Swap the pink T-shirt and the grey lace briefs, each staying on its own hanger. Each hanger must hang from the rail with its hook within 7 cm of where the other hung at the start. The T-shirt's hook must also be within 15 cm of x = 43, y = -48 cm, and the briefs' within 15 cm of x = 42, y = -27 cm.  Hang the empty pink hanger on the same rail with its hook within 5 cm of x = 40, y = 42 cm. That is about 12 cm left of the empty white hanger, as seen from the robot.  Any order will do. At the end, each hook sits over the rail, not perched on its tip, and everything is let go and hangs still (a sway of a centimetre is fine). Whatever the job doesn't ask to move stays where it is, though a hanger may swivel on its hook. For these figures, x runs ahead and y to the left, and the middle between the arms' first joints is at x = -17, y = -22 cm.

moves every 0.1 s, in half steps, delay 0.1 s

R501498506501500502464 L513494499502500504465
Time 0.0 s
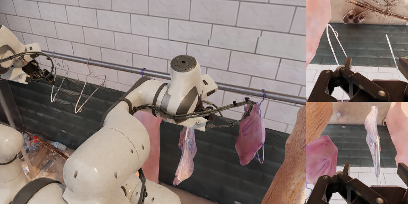C533 R538652448522587544409501542089e460610318 L374655525523588542410504543089e321611385

R501496511503498501464 L525488497503500507465
R501492522504498500467 L550482494505500506467
R502490532506496499477 L571476491506500504478
R503486545508494498486 L596470488508500498488
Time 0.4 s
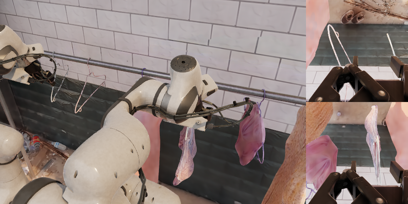C533 R538651449522587545409501542058e461609319 L378654524520588543410499543056e322610385

R503484554508494498500 L614464484508502494500
R502480561509492500500 L631462483507502492500
R505476566511492499500 L641462480507502490500
R504474571511492499500 L651462482508502489500
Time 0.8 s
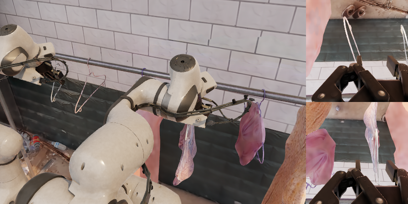C533 R538650455522584549408501540053e464606320 L394650521522585548411498545053e322608387

R506474574511490499500 L658464483508502489500
R505474577511490499500 L663466485508504489500
R506472579511490499500 L668468485507504490500
R506472579513490499500 L669472489507504490500
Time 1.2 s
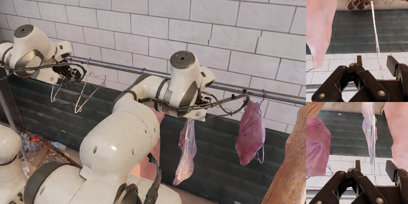C533 R538647464522581554407501537053e468602324 L416645519525581553411497546053e326603391

R509472580513488499500 L672476490507504490500
R510474577512488497500 L672480495504502489500
R510474577510488498500 L672482499504502489500
R508474574510488498500 L664482507505502491500
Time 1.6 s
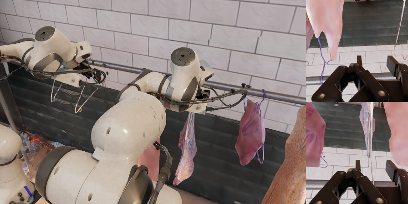C533 R539644474522578559406501533053e473597329 L439643516529578556413498549053e334596398

R510474573511490499500 L660484511507500490500
R510476568511490499500 L650484514506500493500
R508478565511490499500 L641486513506500493500
R508478560510490498500 L628486513506500495500
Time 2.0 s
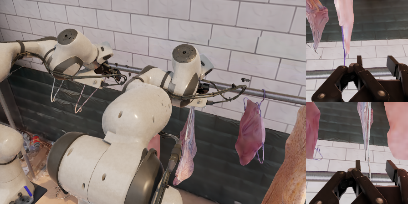C533 R539641482520575563405500530053e477593334 L460642515532575558413499550053e346591405

R508480554508492498500 L617486514506500493500
R508482545508492498500 L595486513504500494500
R508482540506492499500 L578486512504500494500
R505486531506494499500 L553486510
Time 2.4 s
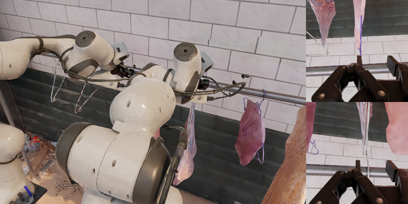C533 R540640488519573565404501528053e480591338 L474642516534573559414499550053e354588411

R504488522504496500500 L535488508
R503490516 L521488508
R504490514 L514488507
R504488514 L511488506
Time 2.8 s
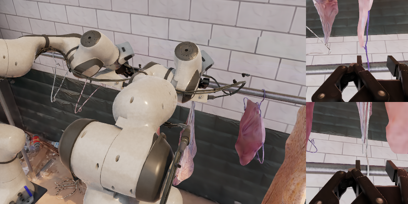C533 R540640489519573565404501527053e481590339 L477642517534573559414500551053e357587414

R504490514 L511488506
R503492512 L511492504
R502496508 L508494503
R500498504 L503498501
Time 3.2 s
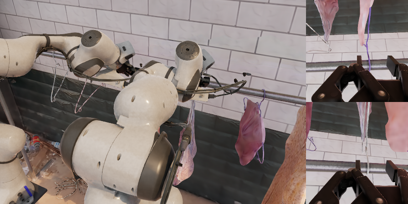C533 R540639490518572567404500526053e481590340 L478640517535572560413500550053e357587414

hold
hold
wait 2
R503518507 L504518509
R506534517 L511536519
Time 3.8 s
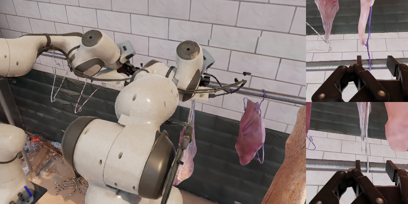C533 R540638491518572567403500526053e482589341 L479640517535572560413500550053e358587415

R512560530 L517560532
R513578538500498500500 L520578539
R515586542 L522586543
R513582542 L523582540
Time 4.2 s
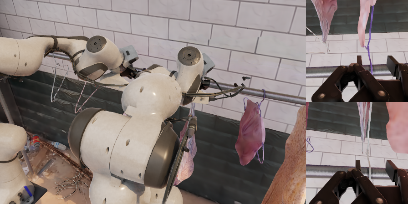C533 R542647496518572568403500526053e485587347 L482649523534571561413499550053e363587420

R510568535 L520568533
R508556532 L516554525
R506546526 L515542522
R505536520 L515532517
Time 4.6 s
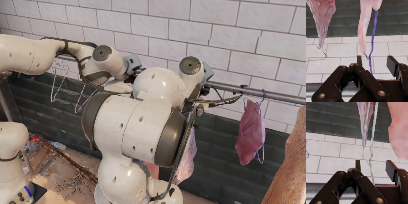C533 R544657501518572567403500525053e489584355 L484659528535572560413500550053e368586427

R504528518 L513524514
R502522514 L510520513
R501516513 L507514510
R501514513 L506514508
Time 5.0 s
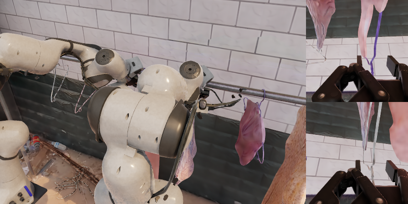C533 R545661503518572567403500525053e491583360 L486663530535572560413500550053e370586431

R501512513 L506514508
R503514512 L506514508
R503512512 L506512508
R502508508 L503508507
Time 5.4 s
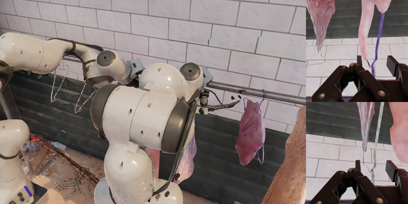C533 R545663504518572567403500525053e492583362 L486665531535572560413500550053e371586433

R501504506 L502504504
R500500504
hold
hold
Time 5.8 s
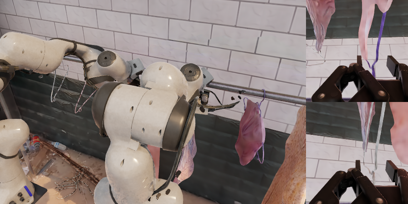C533 R545663505518572567403500525053e492583363 L487665531535572560414501550053e372586434

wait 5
R500500500500500500460 L498500501501498502460
R500500500500500500460 L498500501501498502460
R500500500500500500460 L498500501501498502460
R500500500500500500460 L498498501501498502460
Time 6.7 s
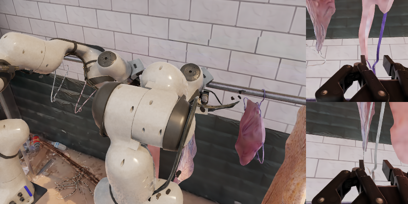C533 R545663505518572567403500525031e493583363 L487665531535572560414501550030e372586434

R500500500500500500469 L498498501501498502471
R500500500500500500478 L496500502501498502480
R500500500500500500488 L496500502501498502491
R500500500500500500495 L496500502501498502495
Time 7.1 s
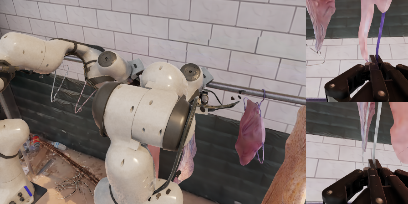C533 R545663505518572567403500525006e493583363 L487665531535572560413500550006e372586433

R499492498500500500495 L496500502501498502495
R497484499500500500495 L498500501500498500495
R498474496
R497466493
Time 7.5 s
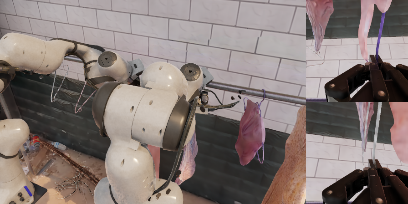C533 R545662506518571568403500525006e492583363 L487665531534572561413500549006e372586433

R493462486
R492460477
R491454471
R491450467
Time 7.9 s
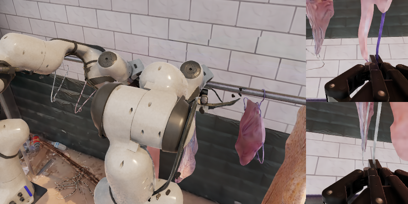C533 R545659505517571568403500525006e492583360 L487665531534572561413500549006e372586433

R489454459 L498492501
R488460450 L497484499
R484466437 L496474495
R480470423 L497466493
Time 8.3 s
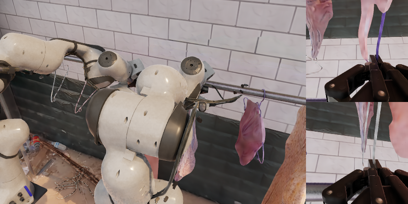C533 R544654502517571569403500524006e490584355 L486665532533572561413500548006e372586432

R479478404496500500495 L499458485
R478486387496496500495 L500456482
R482488376496492500495 L499458478
R487490369497488499495 L495460476
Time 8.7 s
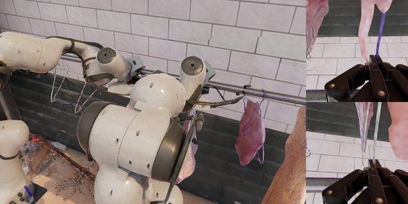C533 R543651492515571569403499523006e487588344 L485660531533572561412501547006e370586431

R489492386497488499495 L494468478
R491490387496486497495 L496474473
R491490387496484497495 L495480467
R496492392496486497495 L495484465
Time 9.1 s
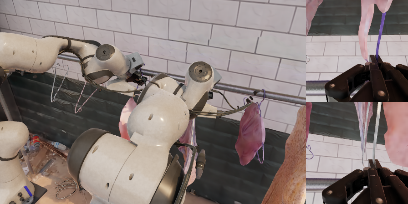C533 R543649479510571570401498516006e485595329 L485656528534572561412501547006e368586428

R498490386498484496495 L498486457
R498490384497482495495 L500486449499502503495
R498488382497482495495 L501486445
R499488381498480496495 L510486447
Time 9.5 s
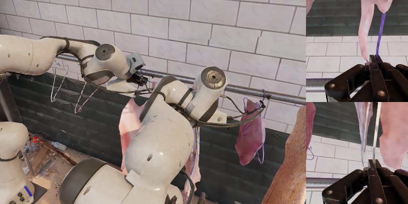C533 R544647465504571570400498508006e482605318 L486655522533572561412500547006e367586424

R501488380498480496495 L521486450500500500495
R501488380496478495495 L530486455
R499492408496486495495 L526488466
R501488409496486495495 L535490475499498498495
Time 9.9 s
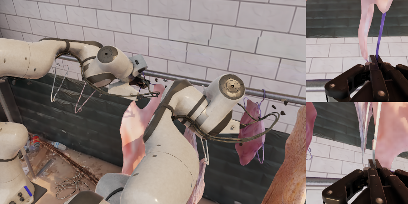C533 R545644451496570571400498497006e479615309 L489654515532572561412499547006e368587420

R506490404496484495495 L543490480499496498495
R511490391496480495495 L554492479
R511492411496486495495 L543490484
R510490407496486495495 L550488483500498500495
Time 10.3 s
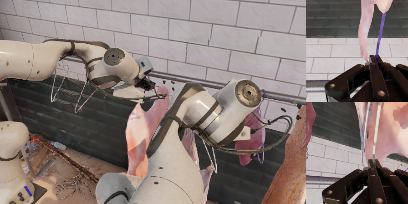C533 R547642440490570571401498488006e478622304 L495654511531572562411500545006e371589420

R507490402493484494495 L558486482500496500495
R510490389493480494495 L569484479
R511494411494486496495 L554482483
R512494408494486496495 L556478483501498497495
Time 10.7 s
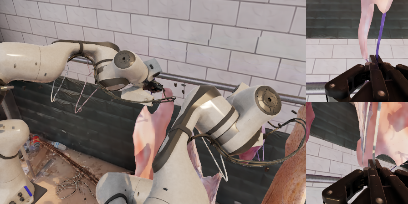C533 R548640429483570570402499478006e477627301 L503655508529573562410499543006e377590421

R510496403494484496495 L562478482
R511494396494482496495 L569478479501496497495
R511492387494480496495 L578478472503494496495
R511492382494478496495 L585478469503494496495
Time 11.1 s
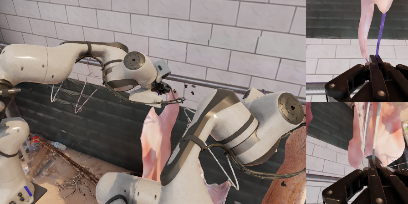C533 R550639418477570568405499468006e478631299 L510655504528573562409499541006e383593421

R510494394494480496495 L579478472504494498495
R510496394494478496495 L586476471504494498495
R509498396494478496495 L588474472503494496495
R506500413494482496495 L576472478
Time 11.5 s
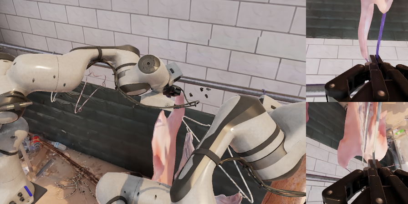C533 R552637403469570565410500456006e479634298 L522656499524573564407499537006e393600418

R505502420495482498495 L574470479
R503504426495484498495e517512494 L568468479503498496495
R502506428493484499495e514510496 L564466481
R501506442492490497495 L552464484
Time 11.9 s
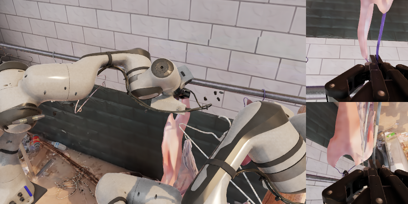C533 R552637395464569563414501449006e481635297 L528657496522573565406498535006e399605417

R500508449492492497495 L549464486
R498510454490492498495 L544462486500502496495
R498510454490492498495 L542462487
R499510456490492498495 L540460486499502494495
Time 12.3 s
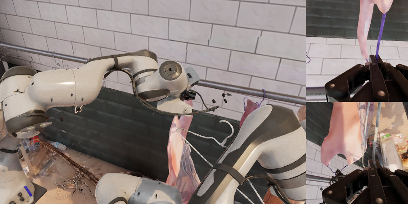C533 R552637391461569561416501445006e483635297 L532657495521572566406497533006e403609417

R498510459492494497495 L536462488499502494495
R498512459492494497495 L534462488499502494495
R498512457493494499495e499504498 L533462487499502494495
R497512460493496499495e497504499 L532460487499504494495
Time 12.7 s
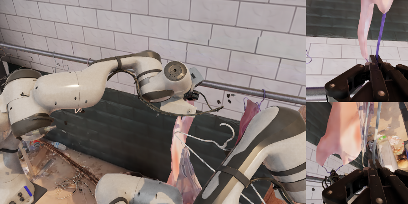C533 R552638389459569559419502442006e484635297 L535657494520572566405497532006e406612417

R498510463491498500495 L528460489499504494495
R497510470490500498495 L523460492499504494495
R498508472490500498495 L521460492499504494495
R497508475490500498495 L518460492498504492495
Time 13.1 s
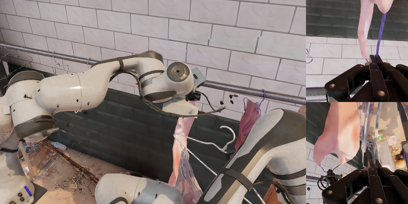C533 R552639387458569559420502440006e484635297 L536657494520572566405497532006e407613418

R497508475490500498495 L518460492498504492495
R499506478493502499495 L514466493497504495495
R498502486 L507474497
R498500492 L501486502
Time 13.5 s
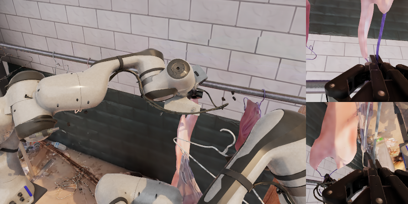C533 R552640385458571556420500440006e484635297 L538653492523572565406500533006e407613418

R496498497 L496494502
L496500502
L496502500
L496502500
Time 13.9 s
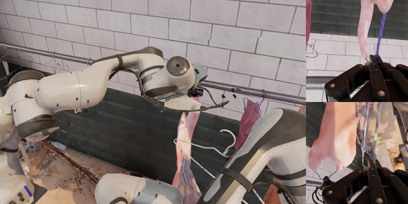C533 R552639384459572556420500440006e484635297 L538652493523572565406500534006e407613418

hold
hold
hold
hold
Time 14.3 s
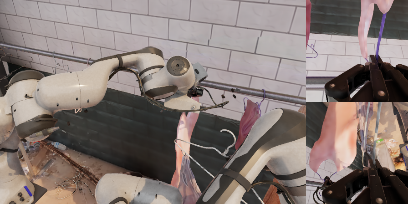C533 R552639384459572556419500441006e483635297 L538652493523572565406500534006e407613418

R496502502
R497502504
hold
hold
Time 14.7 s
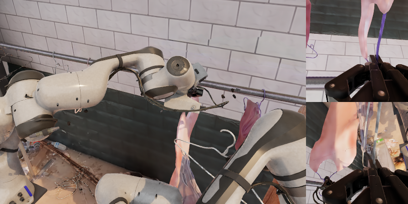C533 R552639384459572556419500441006e483636297 L538652493523572565406500534006e407613418

hold
hold
hold
hold
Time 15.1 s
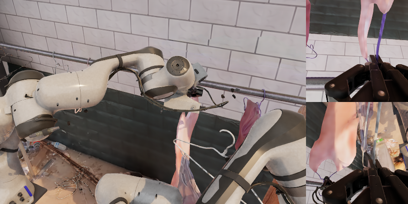C533 R552639384458572556420500441006e483636297 L538653493523572565406500534006e407613418

hold
hold
hold
hold
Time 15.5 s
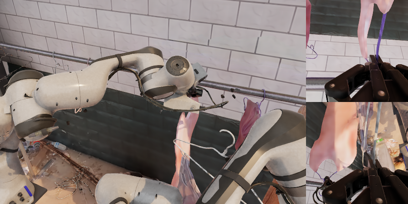C533 R552639384458572556420500441006e483636297 L538653493523573565406500534006e407612418

hold
hold
hold
hold
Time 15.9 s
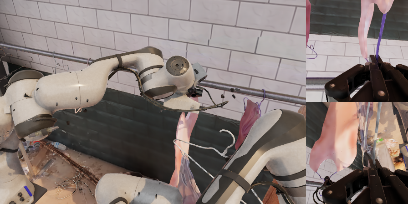C533 R552639384458572556420500441006e483636297 L538653493523573565406500534006e407612418

hold
L509504515
L514508531
L519512544
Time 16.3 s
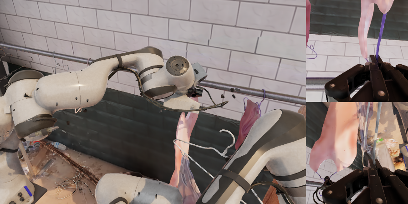C533 R552639384458572556420500441006e483636297 L537653493523573565406500534006e407613419

L525514553
L533518551
L537520547
L539524537
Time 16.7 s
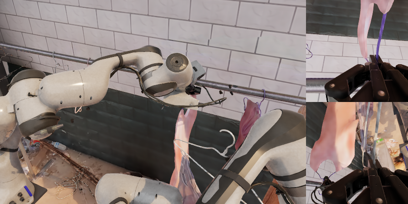C533 R552639384459572556419500441006e483636297 L537654500522573564406499533006e409614421

L539528531505504497495
L536532525505504497495
L533532522
L530526517
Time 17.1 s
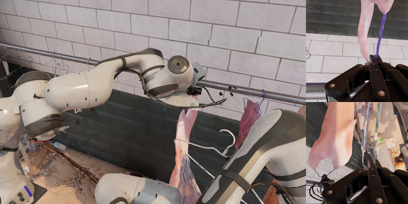C533 R552639384459572556419500441006e483636297 L539658504522573565406499533006e411616422

L526524514
L526522512
L524524513
L523524511
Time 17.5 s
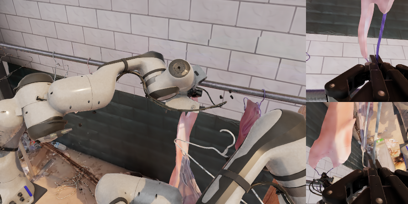C533 R552639384459572556419500441006e483636297 L540661505522572565406499533006e412617422

L520526510
L519524509
L519524507
L517520508
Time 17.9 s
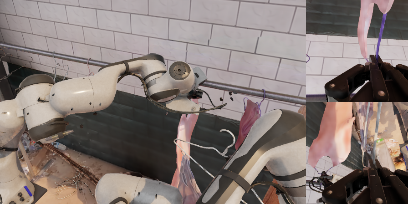C533 R552639384459572556419500441006e483636297 L541662505522572566406499534006e413618422

L517516508
L517514508
L516512506
L516512506
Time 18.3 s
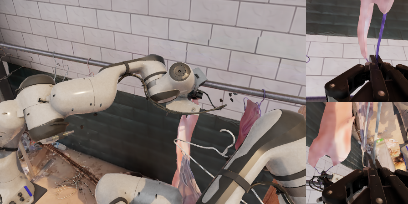C533 R552639384459572556419500441006e483636297 L541663505522572566406499534006e413619422

L517512508
L514512507
L511508506
L508506503
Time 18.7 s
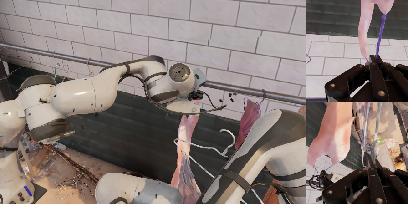C533 R552639384459572556419500441006e483636297 L542664506524572566406500535006e413619423

L506504499
L505502497
L503502496
L503502496
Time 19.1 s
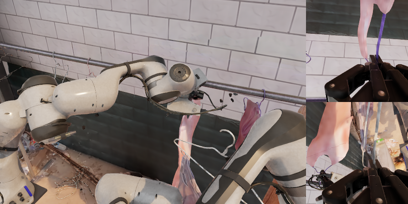C533 R552639384459572556419500441006e483636297 L543664506524571566406500535006e414620423

L501502497
L498502496
L498502496
L496502497
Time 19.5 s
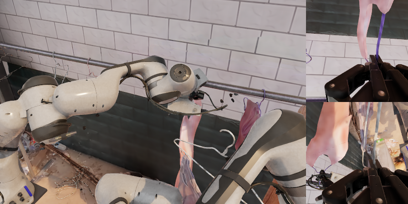C533 R552639384459572556419500441006e483636297 L543664506524571566406500535006e414620423

L496502497
L496502497
L496502497
L496502497
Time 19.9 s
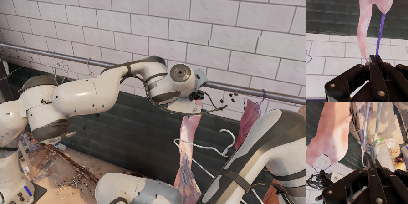C533 R552639384459572556419500441006e483636297 L543664506524571566406500535006e414620423

L496502497
L496502497
L496502497
L496502497
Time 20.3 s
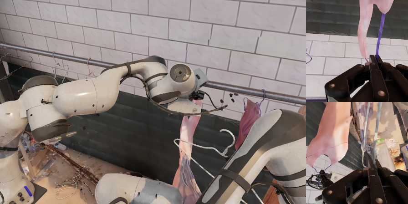C533 R552639385459571556419500441006e483636297 L543664506524571566406500535006e414620423

L497502499
hold
hold
hold
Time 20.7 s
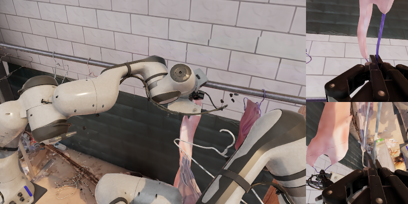C533 R552639385459571556419500441006e483636297 L543664506524571566406500535006e414620423

hold
hold
hold
hold
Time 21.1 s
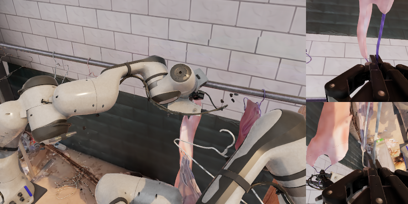C533 R552639385459571556419500441006e483636297 L543664506524572566406500535006e414620423

hold
hold
hold
hold
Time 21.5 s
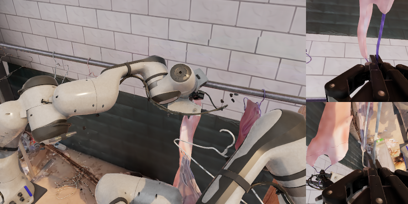C533 R552639385459571556419500441006e483636297 L543664506524572566406500535006e414620423

R492506506500498500495 L497502499498498501540
R482512513500496500495 L497504499498498501540
R468522526499492498495 L496496495498498501540
R456528534499490498495 L500480496502500499536
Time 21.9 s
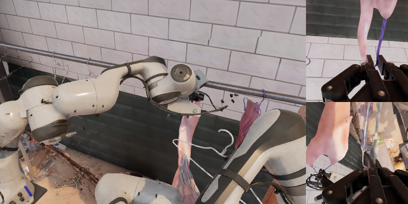C533 R550641386457572555420499440006e483636297 L542666505522573565406499534027e414620423

R443532544501486497495 L494456483503500496526
R433536551501486497495 L491438471503500496517
R449526537503488496495e475510498 L488442475503500496507
R447524538504490498495e471508500 L483428468
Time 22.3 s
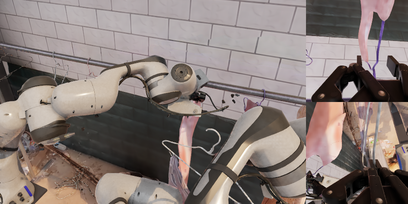C533 R542645393454572551424498435006e481636297 L542662501523573565406499534054e413619421

R447522538505490497495 L477420465
R447522538505490496495 L475416465
R439524544505490496495 L463418473
R431522550505488496495e471508500 L453424484
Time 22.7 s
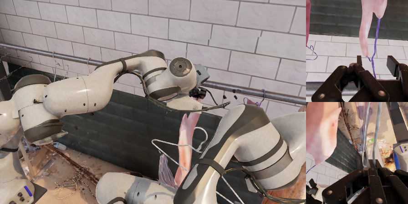C533 R535648399451572550426497432006e478636297 L540653494524573564406500534054e410616418

R434520548505490496495e470506503 L448436498
R433518551504492494495 L435450513
R432514554504492494495 L424460522
R433512551504492494495 L420466527
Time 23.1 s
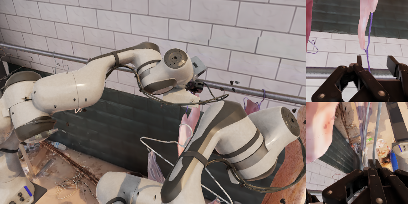C533 R525651408450572548429498429006e475636298 L535645493523572565406501533054e405611416

R431508555503494496495 L413474532
R430504557e479504503 L411478537
R431500556e479502503 L415486540503506501500
R433498556 L412492543500508500500
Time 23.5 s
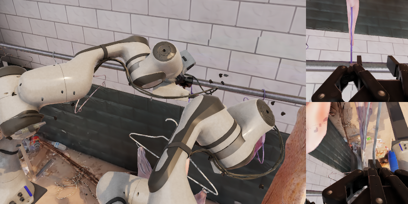C533 R514652417448571547431498427006e473635298 L523641497521572566405500530054e397605413

R434496557501504497495 L408498545500508500500
R439494557501504497495 L408500545500508500500
R439490557501506497495 L405504542500508500500
R439484559503508496495e492498502 L405508542500508500500
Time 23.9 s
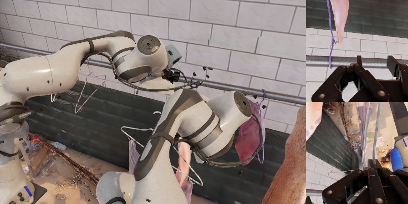C533 R505652427450571549429498429006e471633300 L510638503520572566404500529054e387599411

R438480560503508496495e496496502 L405510542503508501500
R455484541500504496495 L433514531503508501500
R459482539500506496495 L435516531503508501500
R459474544501510497495 L429514533503506501500
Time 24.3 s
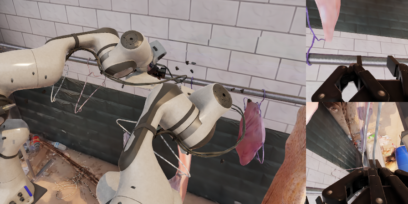C533 R498650434453572551426499433006e469632301 L498637507520573565404501529054e378595410

R450468554502512499495 L415512540504506500500
R460476541501508497495 L434512533504506500500
R462474542499510498495e503484507 L430514535505506502500
R463472548499514498495e499478512 L427514537505506502500
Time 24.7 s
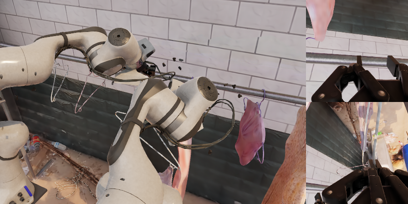C533 R493647442457571555421499439006e468630302 L488637512520574565404501528054e372593409

R461466558499518498495 L413510541505504502500
R468474546498512496495 L429510533505504502500
R471476551498514496495 L427510532506504499500
R471474560499518498495 L422512532506504499500
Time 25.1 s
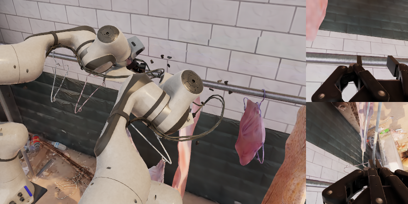C533 R489644449463572559415499448006e466627304 L478636517519574565404501527054e366592407

R468470573499522498495 L409512536506502499500
R472474557499514498495 L428512529504504500500
R474478563499516498495 L425514529505504502500
R476480571499520498495 L420514531505504502500
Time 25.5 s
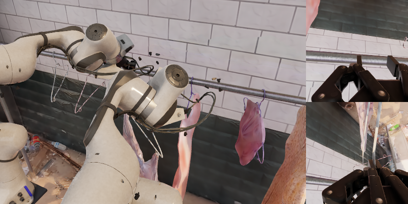C533 R486643458470571563409499459006e464622307 L467636521518573565403501526054e362592404

R473480583499524498495 L409516536
R473482566498516496495 L427516528
R476488571498518496495 L425518529504504500500
R482492579499522498495 L423518529
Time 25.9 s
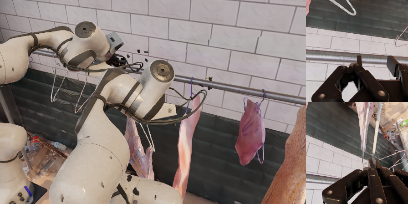C533 R484643468479572567404499471006e463615313 L456635526517573566403500525054e358593402

R482494590499526498495 L412518534504504500500
R485494571499518498495 L429520527
R486496575498520496495e471448569 L427522528
R487498581499522498495e468448577 L423522529503504501500
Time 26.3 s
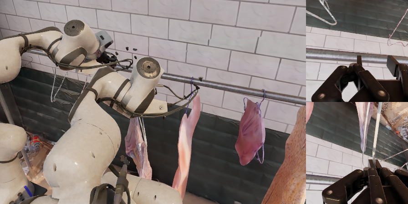C533 R484645478488572569401499484006e460608320 L445635531516573566403501523054e355594400

R487500590499526498495 L414522534
R486498573499518498495 L432522525
R485500577499518498495 L432524525504504500500
R485500582501520497495 L429524527504504500500
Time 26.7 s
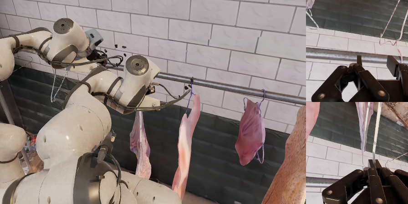C533 R484648490499572569400499500006e455602332 L433635537515573567402501522054e352594399

R485500586501522497495 L421524530503506501500
R484500585501520497495 L423524529503506501500
R485498577501518497495 L432526525503506501500
R486494569501514497495 L445528519503506501500
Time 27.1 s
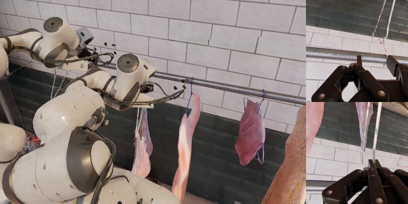C533 R485651499507572569401499512006e451598341 L423635541515573567402501521054e350594398

R485490558501510497495 L458528513503506501500
R485486544500506496495 L468526508504506503500
R485484538500502496495 L477524507504508503500
R484482532499502494495 L478524506504508503500
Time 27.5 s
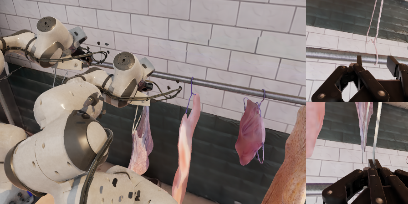C533 R485652505511572568402497519006e449596349 L417636544514573567402501520054e349594398

R484482532501502493495 L478524506503508501500
R483482530501502493495 L478524506503506501500
R483482530501500493495 L480524505503506501500
R485482529501500493495 L481524507503506501500
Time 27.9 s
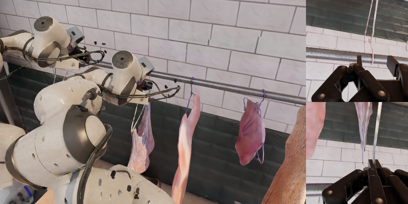C533 R485653507513572568403497522006e448595352 L414636545514573567402501520054e348594398

R485482525499500494495 L486524504503508501500
R483482521498498492495 L492524502504508503500
R483482517498496492495 L496526500504508503500
R482482513501494493495 L499526498503508501500
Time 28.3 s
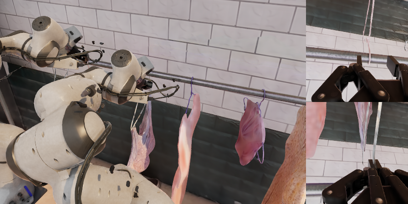C533 R486653509515572567403497524006e448595354 L412635546514573567402501520054e348594398

R481482511499494494495 L499524498503506501500
R480482509499494494495 L499524498503506501500
R482484508499496494495 L498520496503506501500
R486492504 L497514499
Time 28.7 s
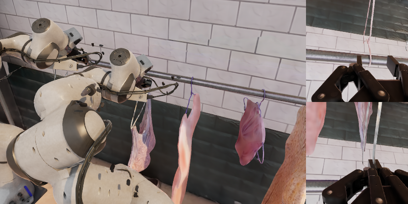C533 R484651511515572568403499523006e448595355 L413638546516572567402501522054e347594398

R494498501 L497506499
hold
R503502496
R503502496
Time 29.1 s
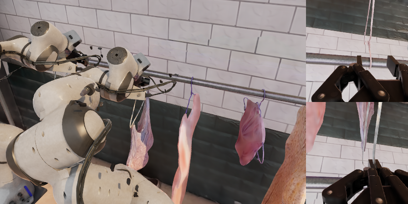C533 R483650511516571568402500522006e447595355 L412639545517572567403500523054e346594398

R501502497
hold
hold
hold
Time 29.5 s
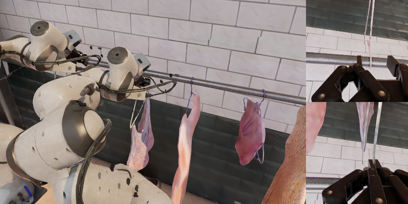C533 R484650511515572568402500522006e447595355 L412639545517572568403500523054e346594398

hold
hold
hold
hold
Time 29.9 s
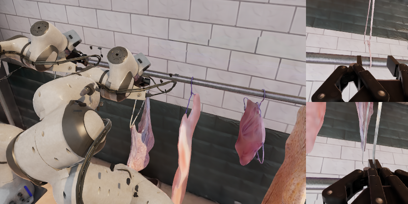C533 R483650511515572568402500522006e447595355 L412639545517572568403500523054e346594398

hold
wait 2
R506504517 L501520515
R509512538 L503538530
R513516556 L503562545
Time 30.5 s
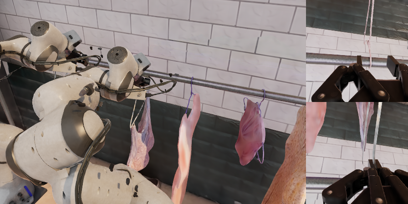C533 R484651512516572567403501523006e447595357 L412640546517572568403500524054e347593400

R513518571 L503578558
R510512564 L504566551500496500500
R510508564504498505495 L507568552
R507508563506496504495 L509568553
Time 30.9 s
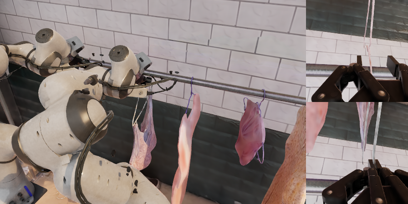C533 R486653518517573566403502523006e448593364 L413650553516572567403499524054e350590407

R504504556506496504495 L508558545
R502508552506498504495 L509562547
R502508546506498504495 L509558547
R500506538505498502495 L507548539
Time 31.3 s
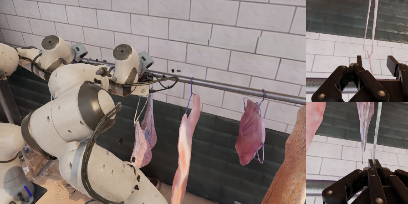C533 R488655524517573566403501523006e451591371 L414659559516572567403499524054e355587415

R501512535505498502495 L508540532
R500516533505498502495 L509532529
R500522533507498501495 L508518521
R499524531508498503495 L506508517
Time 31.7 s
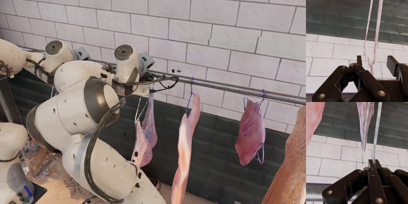C533 R488658527517574565403502523006e453590375 L414665562516572567403499524054e357585420

R498516525506498504495 L504500514
R497514521506498504495 L503496512
R498512519505498502495 L503496512
R496512520507498501495 L503498512
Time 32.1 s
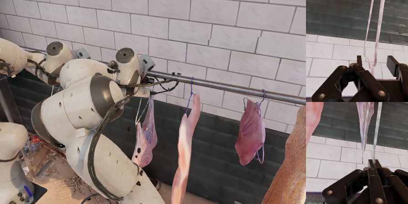C533 R489661529516574565403501523006e455589378 L414665562516572567403499524054e358585422

R497514517507498501495 L502498510
R496512515507498501495 L503500505
R497510512507498501495
R498510510507498501495
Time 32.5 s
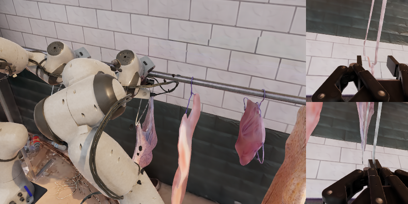C533 R489663530516574566403501523006e456589380 L415665564516572568403500523054e359585422

R497506508507498501495
R499504507505498502495
R498502505
R498502505
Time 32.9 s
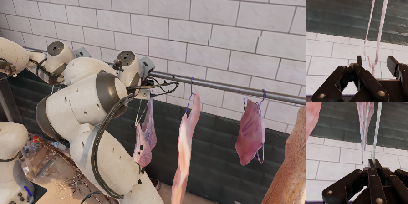C533 R488664530516574566403500523006e457588380 L415665564516572568403500522054e359585423

R498500505506498499495
R498500505506498499495
R497502504
R496504502
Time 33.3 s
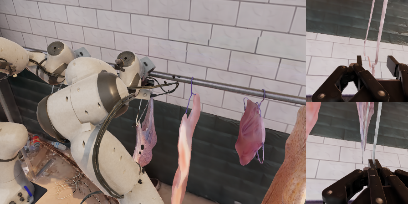C533 R489663531516572567403500523006e457588381 L415665564516572568403500522054e359585423

R496504500
R496502500
hold
hold
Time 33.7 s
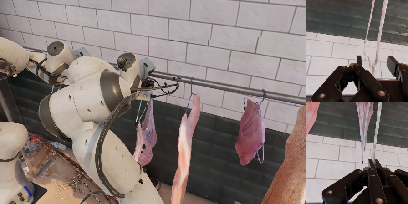C533 R488664531515572568402500522006e458588381 L415665564516572568403500522054e359585423

hold
hold
hold
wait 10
R502498499500500500540 L500500500500500500460
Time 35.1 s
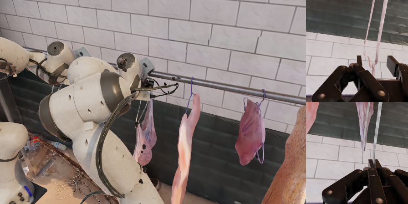C533 R488664531515572568402500522006e458588381 L415665564516572568403500522054e359585423

R502498499500500500540 L500500500500500500460
R500500500500500500540 L500500500500500500460
R497500499500500500537 L500500500500500500460
R497500499500500500528 L500500500500500500470
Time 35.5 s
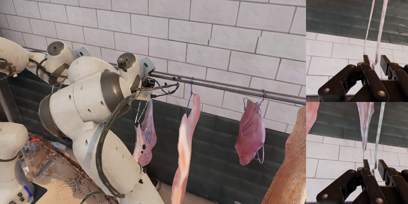C533 R489664531515572568403500522034e458588381 L415665564516572568403500522020e359585423

R497500499500500500519 L500500500500500500480
R499500498500500500510 L500500500500500500491
L500500500500500500494
L500500500500500500494
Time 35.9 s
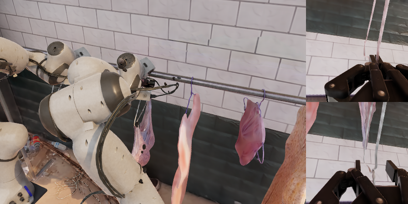C533 R488664531515572568402500522053e458588381 L415665564516572568403500522006e359585423

L500500500500500500495
hold
hold
hold
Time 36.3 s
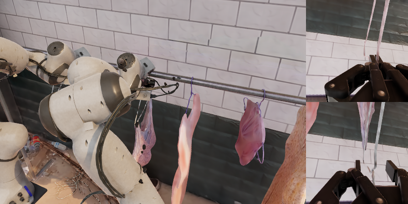C533 R488664531515572568402500522053e458588381 L415665564516572568403500522006e359585423

hold
hold
hold
hold
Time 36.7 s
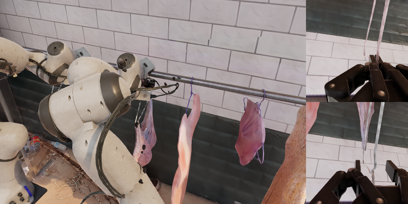C533 R488664531515572568402500522053e458588381 L415665564516572568403500522006e359585423

hold
hold
hold
hold
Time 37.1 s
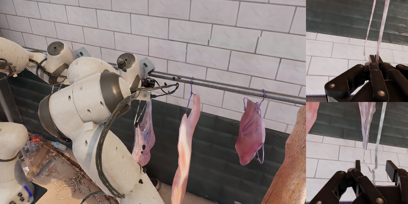C533 R488664531515572568402500522053e458588381 L415665564516572568403500522006e359585422

R498494496 L499492498
R498488490 L499484498
R495470476 L499474494
R491454462 L498468492
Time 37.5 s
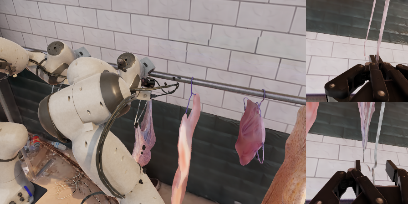C533 R488662530515571569402499522053e458588378 L415664564516571568403500522006e359585422

R487440449 L497466488
R485430441 L496468486
R487434440 L496472486
R489432439 L497474484495500503495
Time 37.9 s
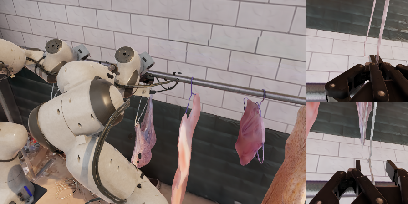C533 R486652524514571569402499521053e454590369 L414659563516570570402500522006e357586419

R491432438 L496476482494500501495
R493440443 L498478481494500501495
R495450452 L496480473494502501495
R495462460495502498500 L494482463494502501495
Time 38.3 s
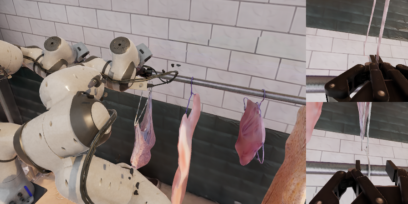C533 R485640517515570570402499522053e449593359 L414656561515570570402499522006e356587415

R499482474494502501500 L489484448493502499495
R501496484494502501500 L485486434493500499495
R503506492494502501500 L470480421494496501495
R503510496495500503500 L459472413494494501495
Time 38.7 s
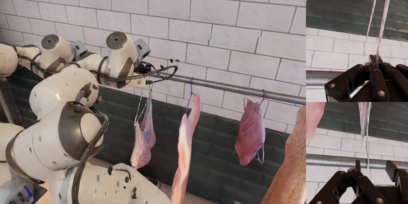C533 R484636514516570570402501522053e446596355 L413653555515571569402499521006e353590408

R504512498495500503500 L461474426496494500495
R502512499495500503500 L454470425495490498495
R502510499 L449468424495488498495
R501508502 L447468425495486498495
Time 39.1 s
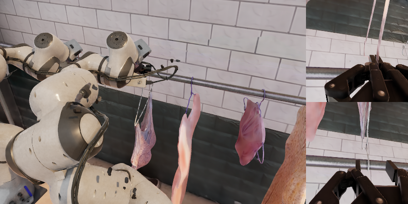C533 R484637513515571568402500522053e446596355 L407648546510571570401498517006e349596396

R502504504 L444462423496484495495
R503502505 L443460421496482495495
R502500504 L440458420495480494495
R502498504 L457472436495486494495
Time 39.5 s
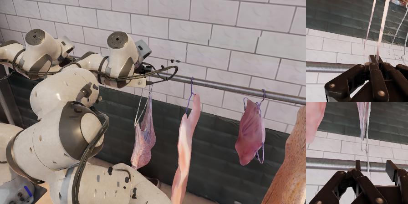C533 R484638513515572568402500522053e446595355 L398640537503570571400497507006e346605385

R502496504 L457470441495486494495
R502496504 L453470442493486494495
R502496504 L445462440493482494495
R502496504 L438452443495480494495
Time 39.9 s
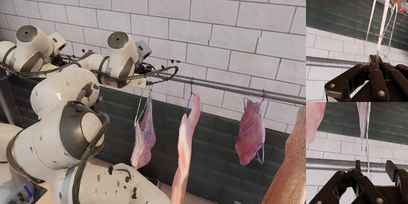C533 R484638513515572568402500522053e447595356 L390635530498571571400498499006e344614377

R502496504 L433444447496480495495
L435446455496480497495
L426448470495480498495
L418452481496478500495
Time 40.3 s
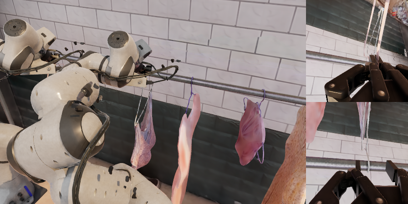C533 R484638514515572568402499522053e447595356 L381628523493570571401500490006e345621372

L431464490496482500495
L429474504496486500495
L424482518494488501495
L436490519494492501495
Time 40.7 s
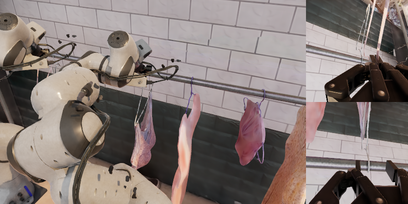C533 R484638514515572568402500522053e447595356 L370623524486570570402501481006e348622371

L437500532492496502495
L438508547492502502495
L441512554494504501495
L441522567496508500495
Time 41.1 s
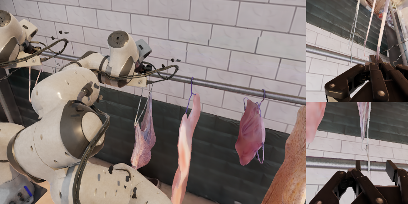C533 R484638514515572568402500522053e447595356 L360623527484571569403500477006e349620372

L442530574496510500495
L442536578496512502495
L443540582496514502495
L447544585496514502495
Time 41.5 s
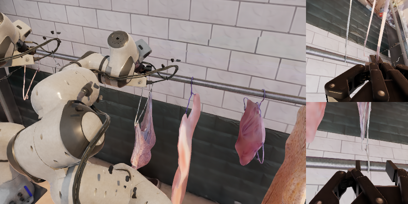C533 R484638514515572568402500522053e447595356 L351627537487571569402500481006e349613377

L450546585496516502495
L463536566496514502495
L465536567496514502495
L466538573498516501495
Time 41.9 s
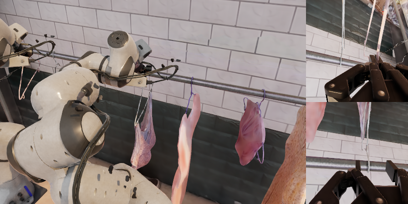C533 R484638514515572568402500522053e447595356 L345633546490571569401500486006e347605384

L464542583498518501495
L473538570498516501495
L478540575496518502495
L480540580496520502495
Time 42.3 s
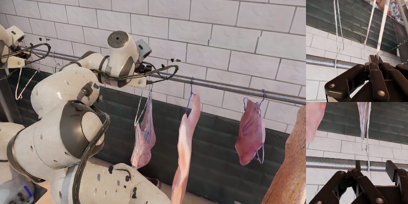C533 R484638514515572568402500522053e447595356 L339639555494571570400500492006e344598393

L478540590498520501495
L484530574497516499495
L486532575496516500495
L487528572496516502495
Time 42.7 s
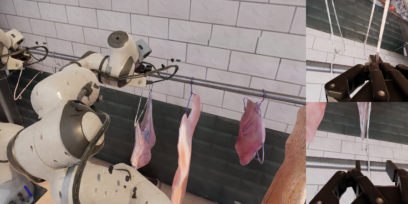C533 R484638514515572568402500522053e447595356 L336644564499572570400500499006e340592402

L488526569498516501495
L488526565498514501495
L494520554499510498495
L496516548499510498495
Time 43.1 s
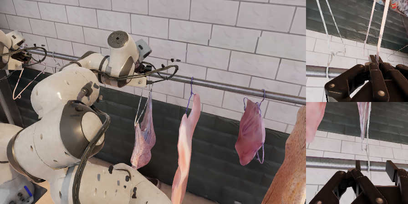C533 R484638514515572568402500522053e447595356 L334648571502572570400499504006e336589411

L498512543499508498495
L498512538499508498495
L497512537499508498495
L499512536499508498495
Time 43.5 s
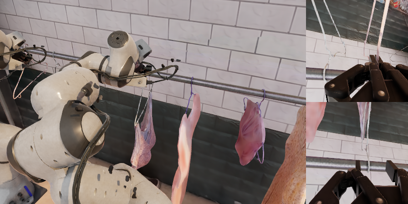C533 R484638514515572568402500522053e447595356 L333650574504572570400499506006e335587415

L498512534499508498495
L498510534499506498495
L498508529499506498495
L500504524
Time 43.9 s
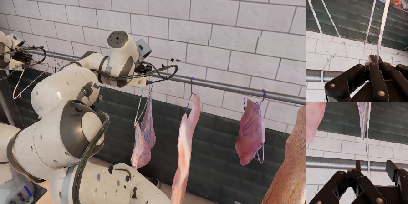C533 R484638514515572568402500522053e447595356 L332651576505572569400499508006e334587418

L501502522
L501502517
L501502517
L503502516
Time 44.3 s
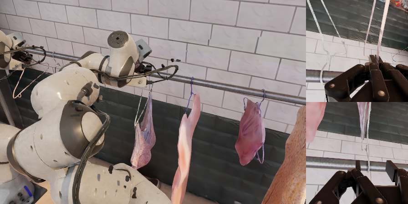C533 R484638514515572568402500522053e447595356 L332651577506572569400499509006e333586420

L502502514
L501502511
L501502506
hold
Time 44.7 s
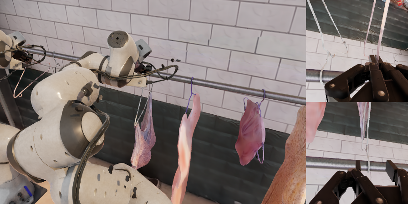C533 R484638514515572568402500522053e447595356 L333651579507572569401499510006e333586421

hold
hold
hold
hold
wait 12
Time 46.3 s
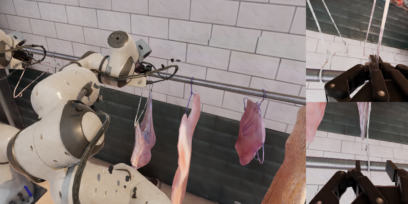C533 R484638514515572568402500522053e447595356 L333651579507572569401500510006e333586423

L501510517
L503516539
L504520560
L505522577
L504520589
L503518591
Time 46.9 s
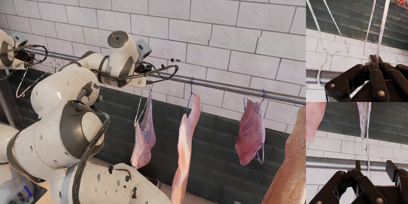C533 R484638514515572568402500522053e447595356 L334654585508572569401501510006e333585429

L500516586
L499516578
L497520565
L498522552
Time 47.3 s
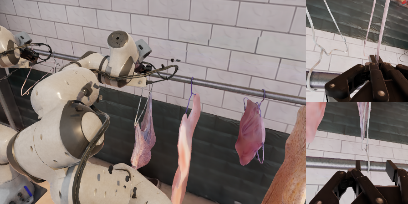C533 R484638514515572568402500522053e447595356 L335657594508572569401501510006e334583439

L498526543
L497526537
L498518529
L497516526
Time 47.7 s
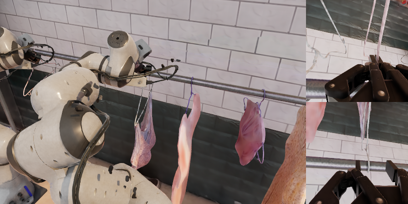C533 R484638514515572568402500522053e447595356 L335661597508572569401501510006e336583444

L498514523
L499514521
L498514519
L499516516
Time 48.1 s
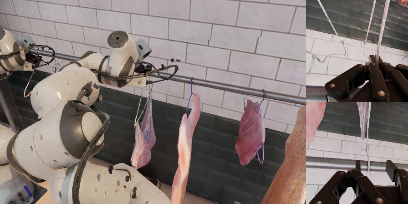C533 R484638514515572568402500522053e447595356 L335663598508572569401501510006e336583447

L498514514
L499512512
L501508511
L500504509
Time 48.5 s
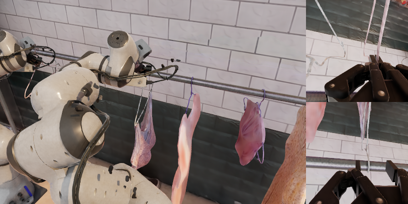C533 R484638514515572568402500522053e447595356 L334665599508572569401501510006e337583448

L500502509
L500502509
L500502509
L500502509
L499502507
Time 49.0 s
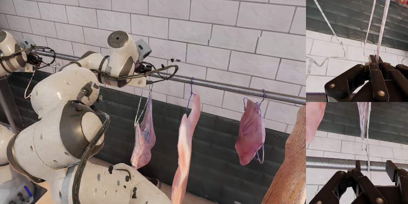C533 R484638514515572568402500522053e447595356 L334665599507572569401500510006e337583448

L499500507
L500498504
L500496504
hold
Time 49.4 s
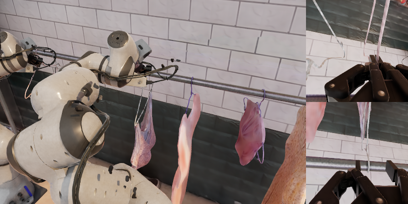C533 R484638514515572568402500522053e447595356 L334665600507572569401499510006e337583449

hold
hold
hold
hold
L501502497499500498540
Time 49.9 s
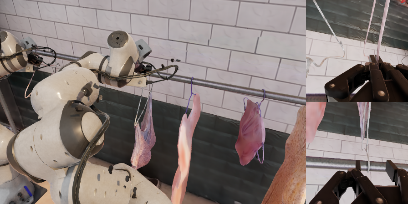C533 R484638514515572568402500522053e447595356 L334665600507572569401499510006e338583449

L501502497499500498540
L501496493499500498540
L501490488499500498536
L499470474499500498526
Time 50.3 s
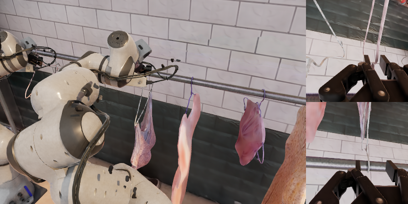C533 R484638514515572568402500522053e447595356 L334665600507572569400500510037e337583448

L498450457499500498516
L494424435497500499507
L492408413
L493396400
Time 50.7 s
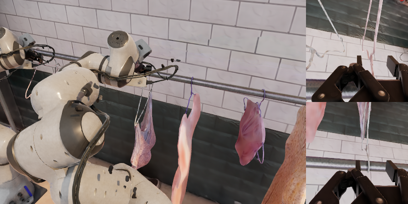C533 R484638514515572568402500522053e447595356 L334656597506571570401499510054e336583441

L494394392
L496416407
L497440422
L499474445
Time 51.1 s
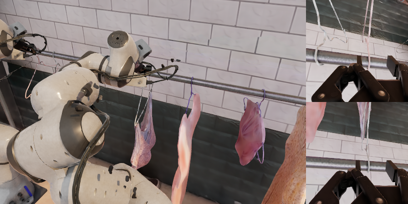C533 R484638514515572568402500522053e447595356 L333640587508571570401501511054e333585428

L499498461495498503500
L498512472495496503500
L498516477495496503500
L497514479495496504500
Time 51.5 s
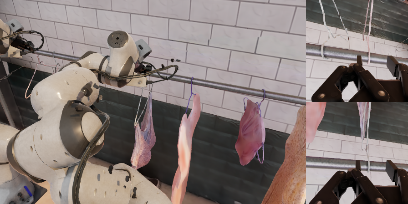C533 R484638514515572568402500522053e447595356 L333638584509571570401502512054e333586423

L497510479495496504500
L498506481
L498502486
L498500490
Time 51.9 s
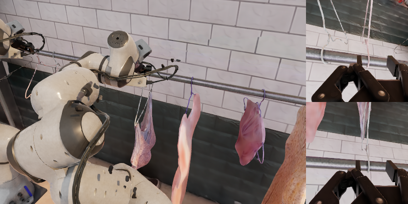C533 R484638514515572568402500522053e447595356 L333639582507572569400500510054e333586422

L498500496
hold
hold
hold
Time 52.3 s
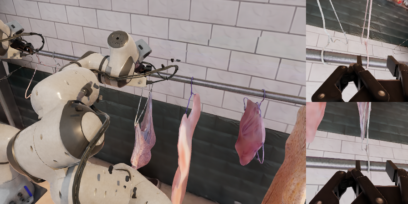C533 R484638514515572568402500522053e447595356 L332639582507572569400500510054e333586421

hold
hold
hold
hold
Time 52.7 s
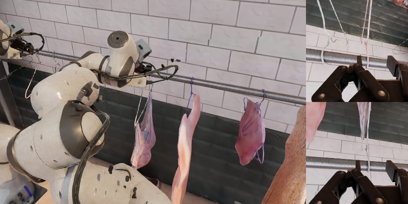C533 R484638514515572568402500522053e447595356 L332639582507572569400500510054e333586421

hold
hold
hold
hold
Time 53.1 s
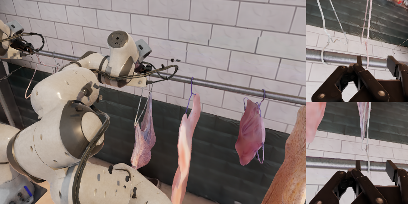C533 R484638514515572568402500522053e447595356 L333639582507572569400500510054e333586421

hold
hold
hold
hold
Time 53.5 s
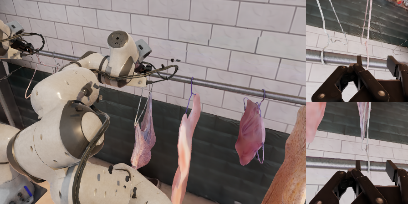C533 R484638514515572568402500522053e447595356 L333640582507572569400500510054e333586421

hold
hold
hold
hold
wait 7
done
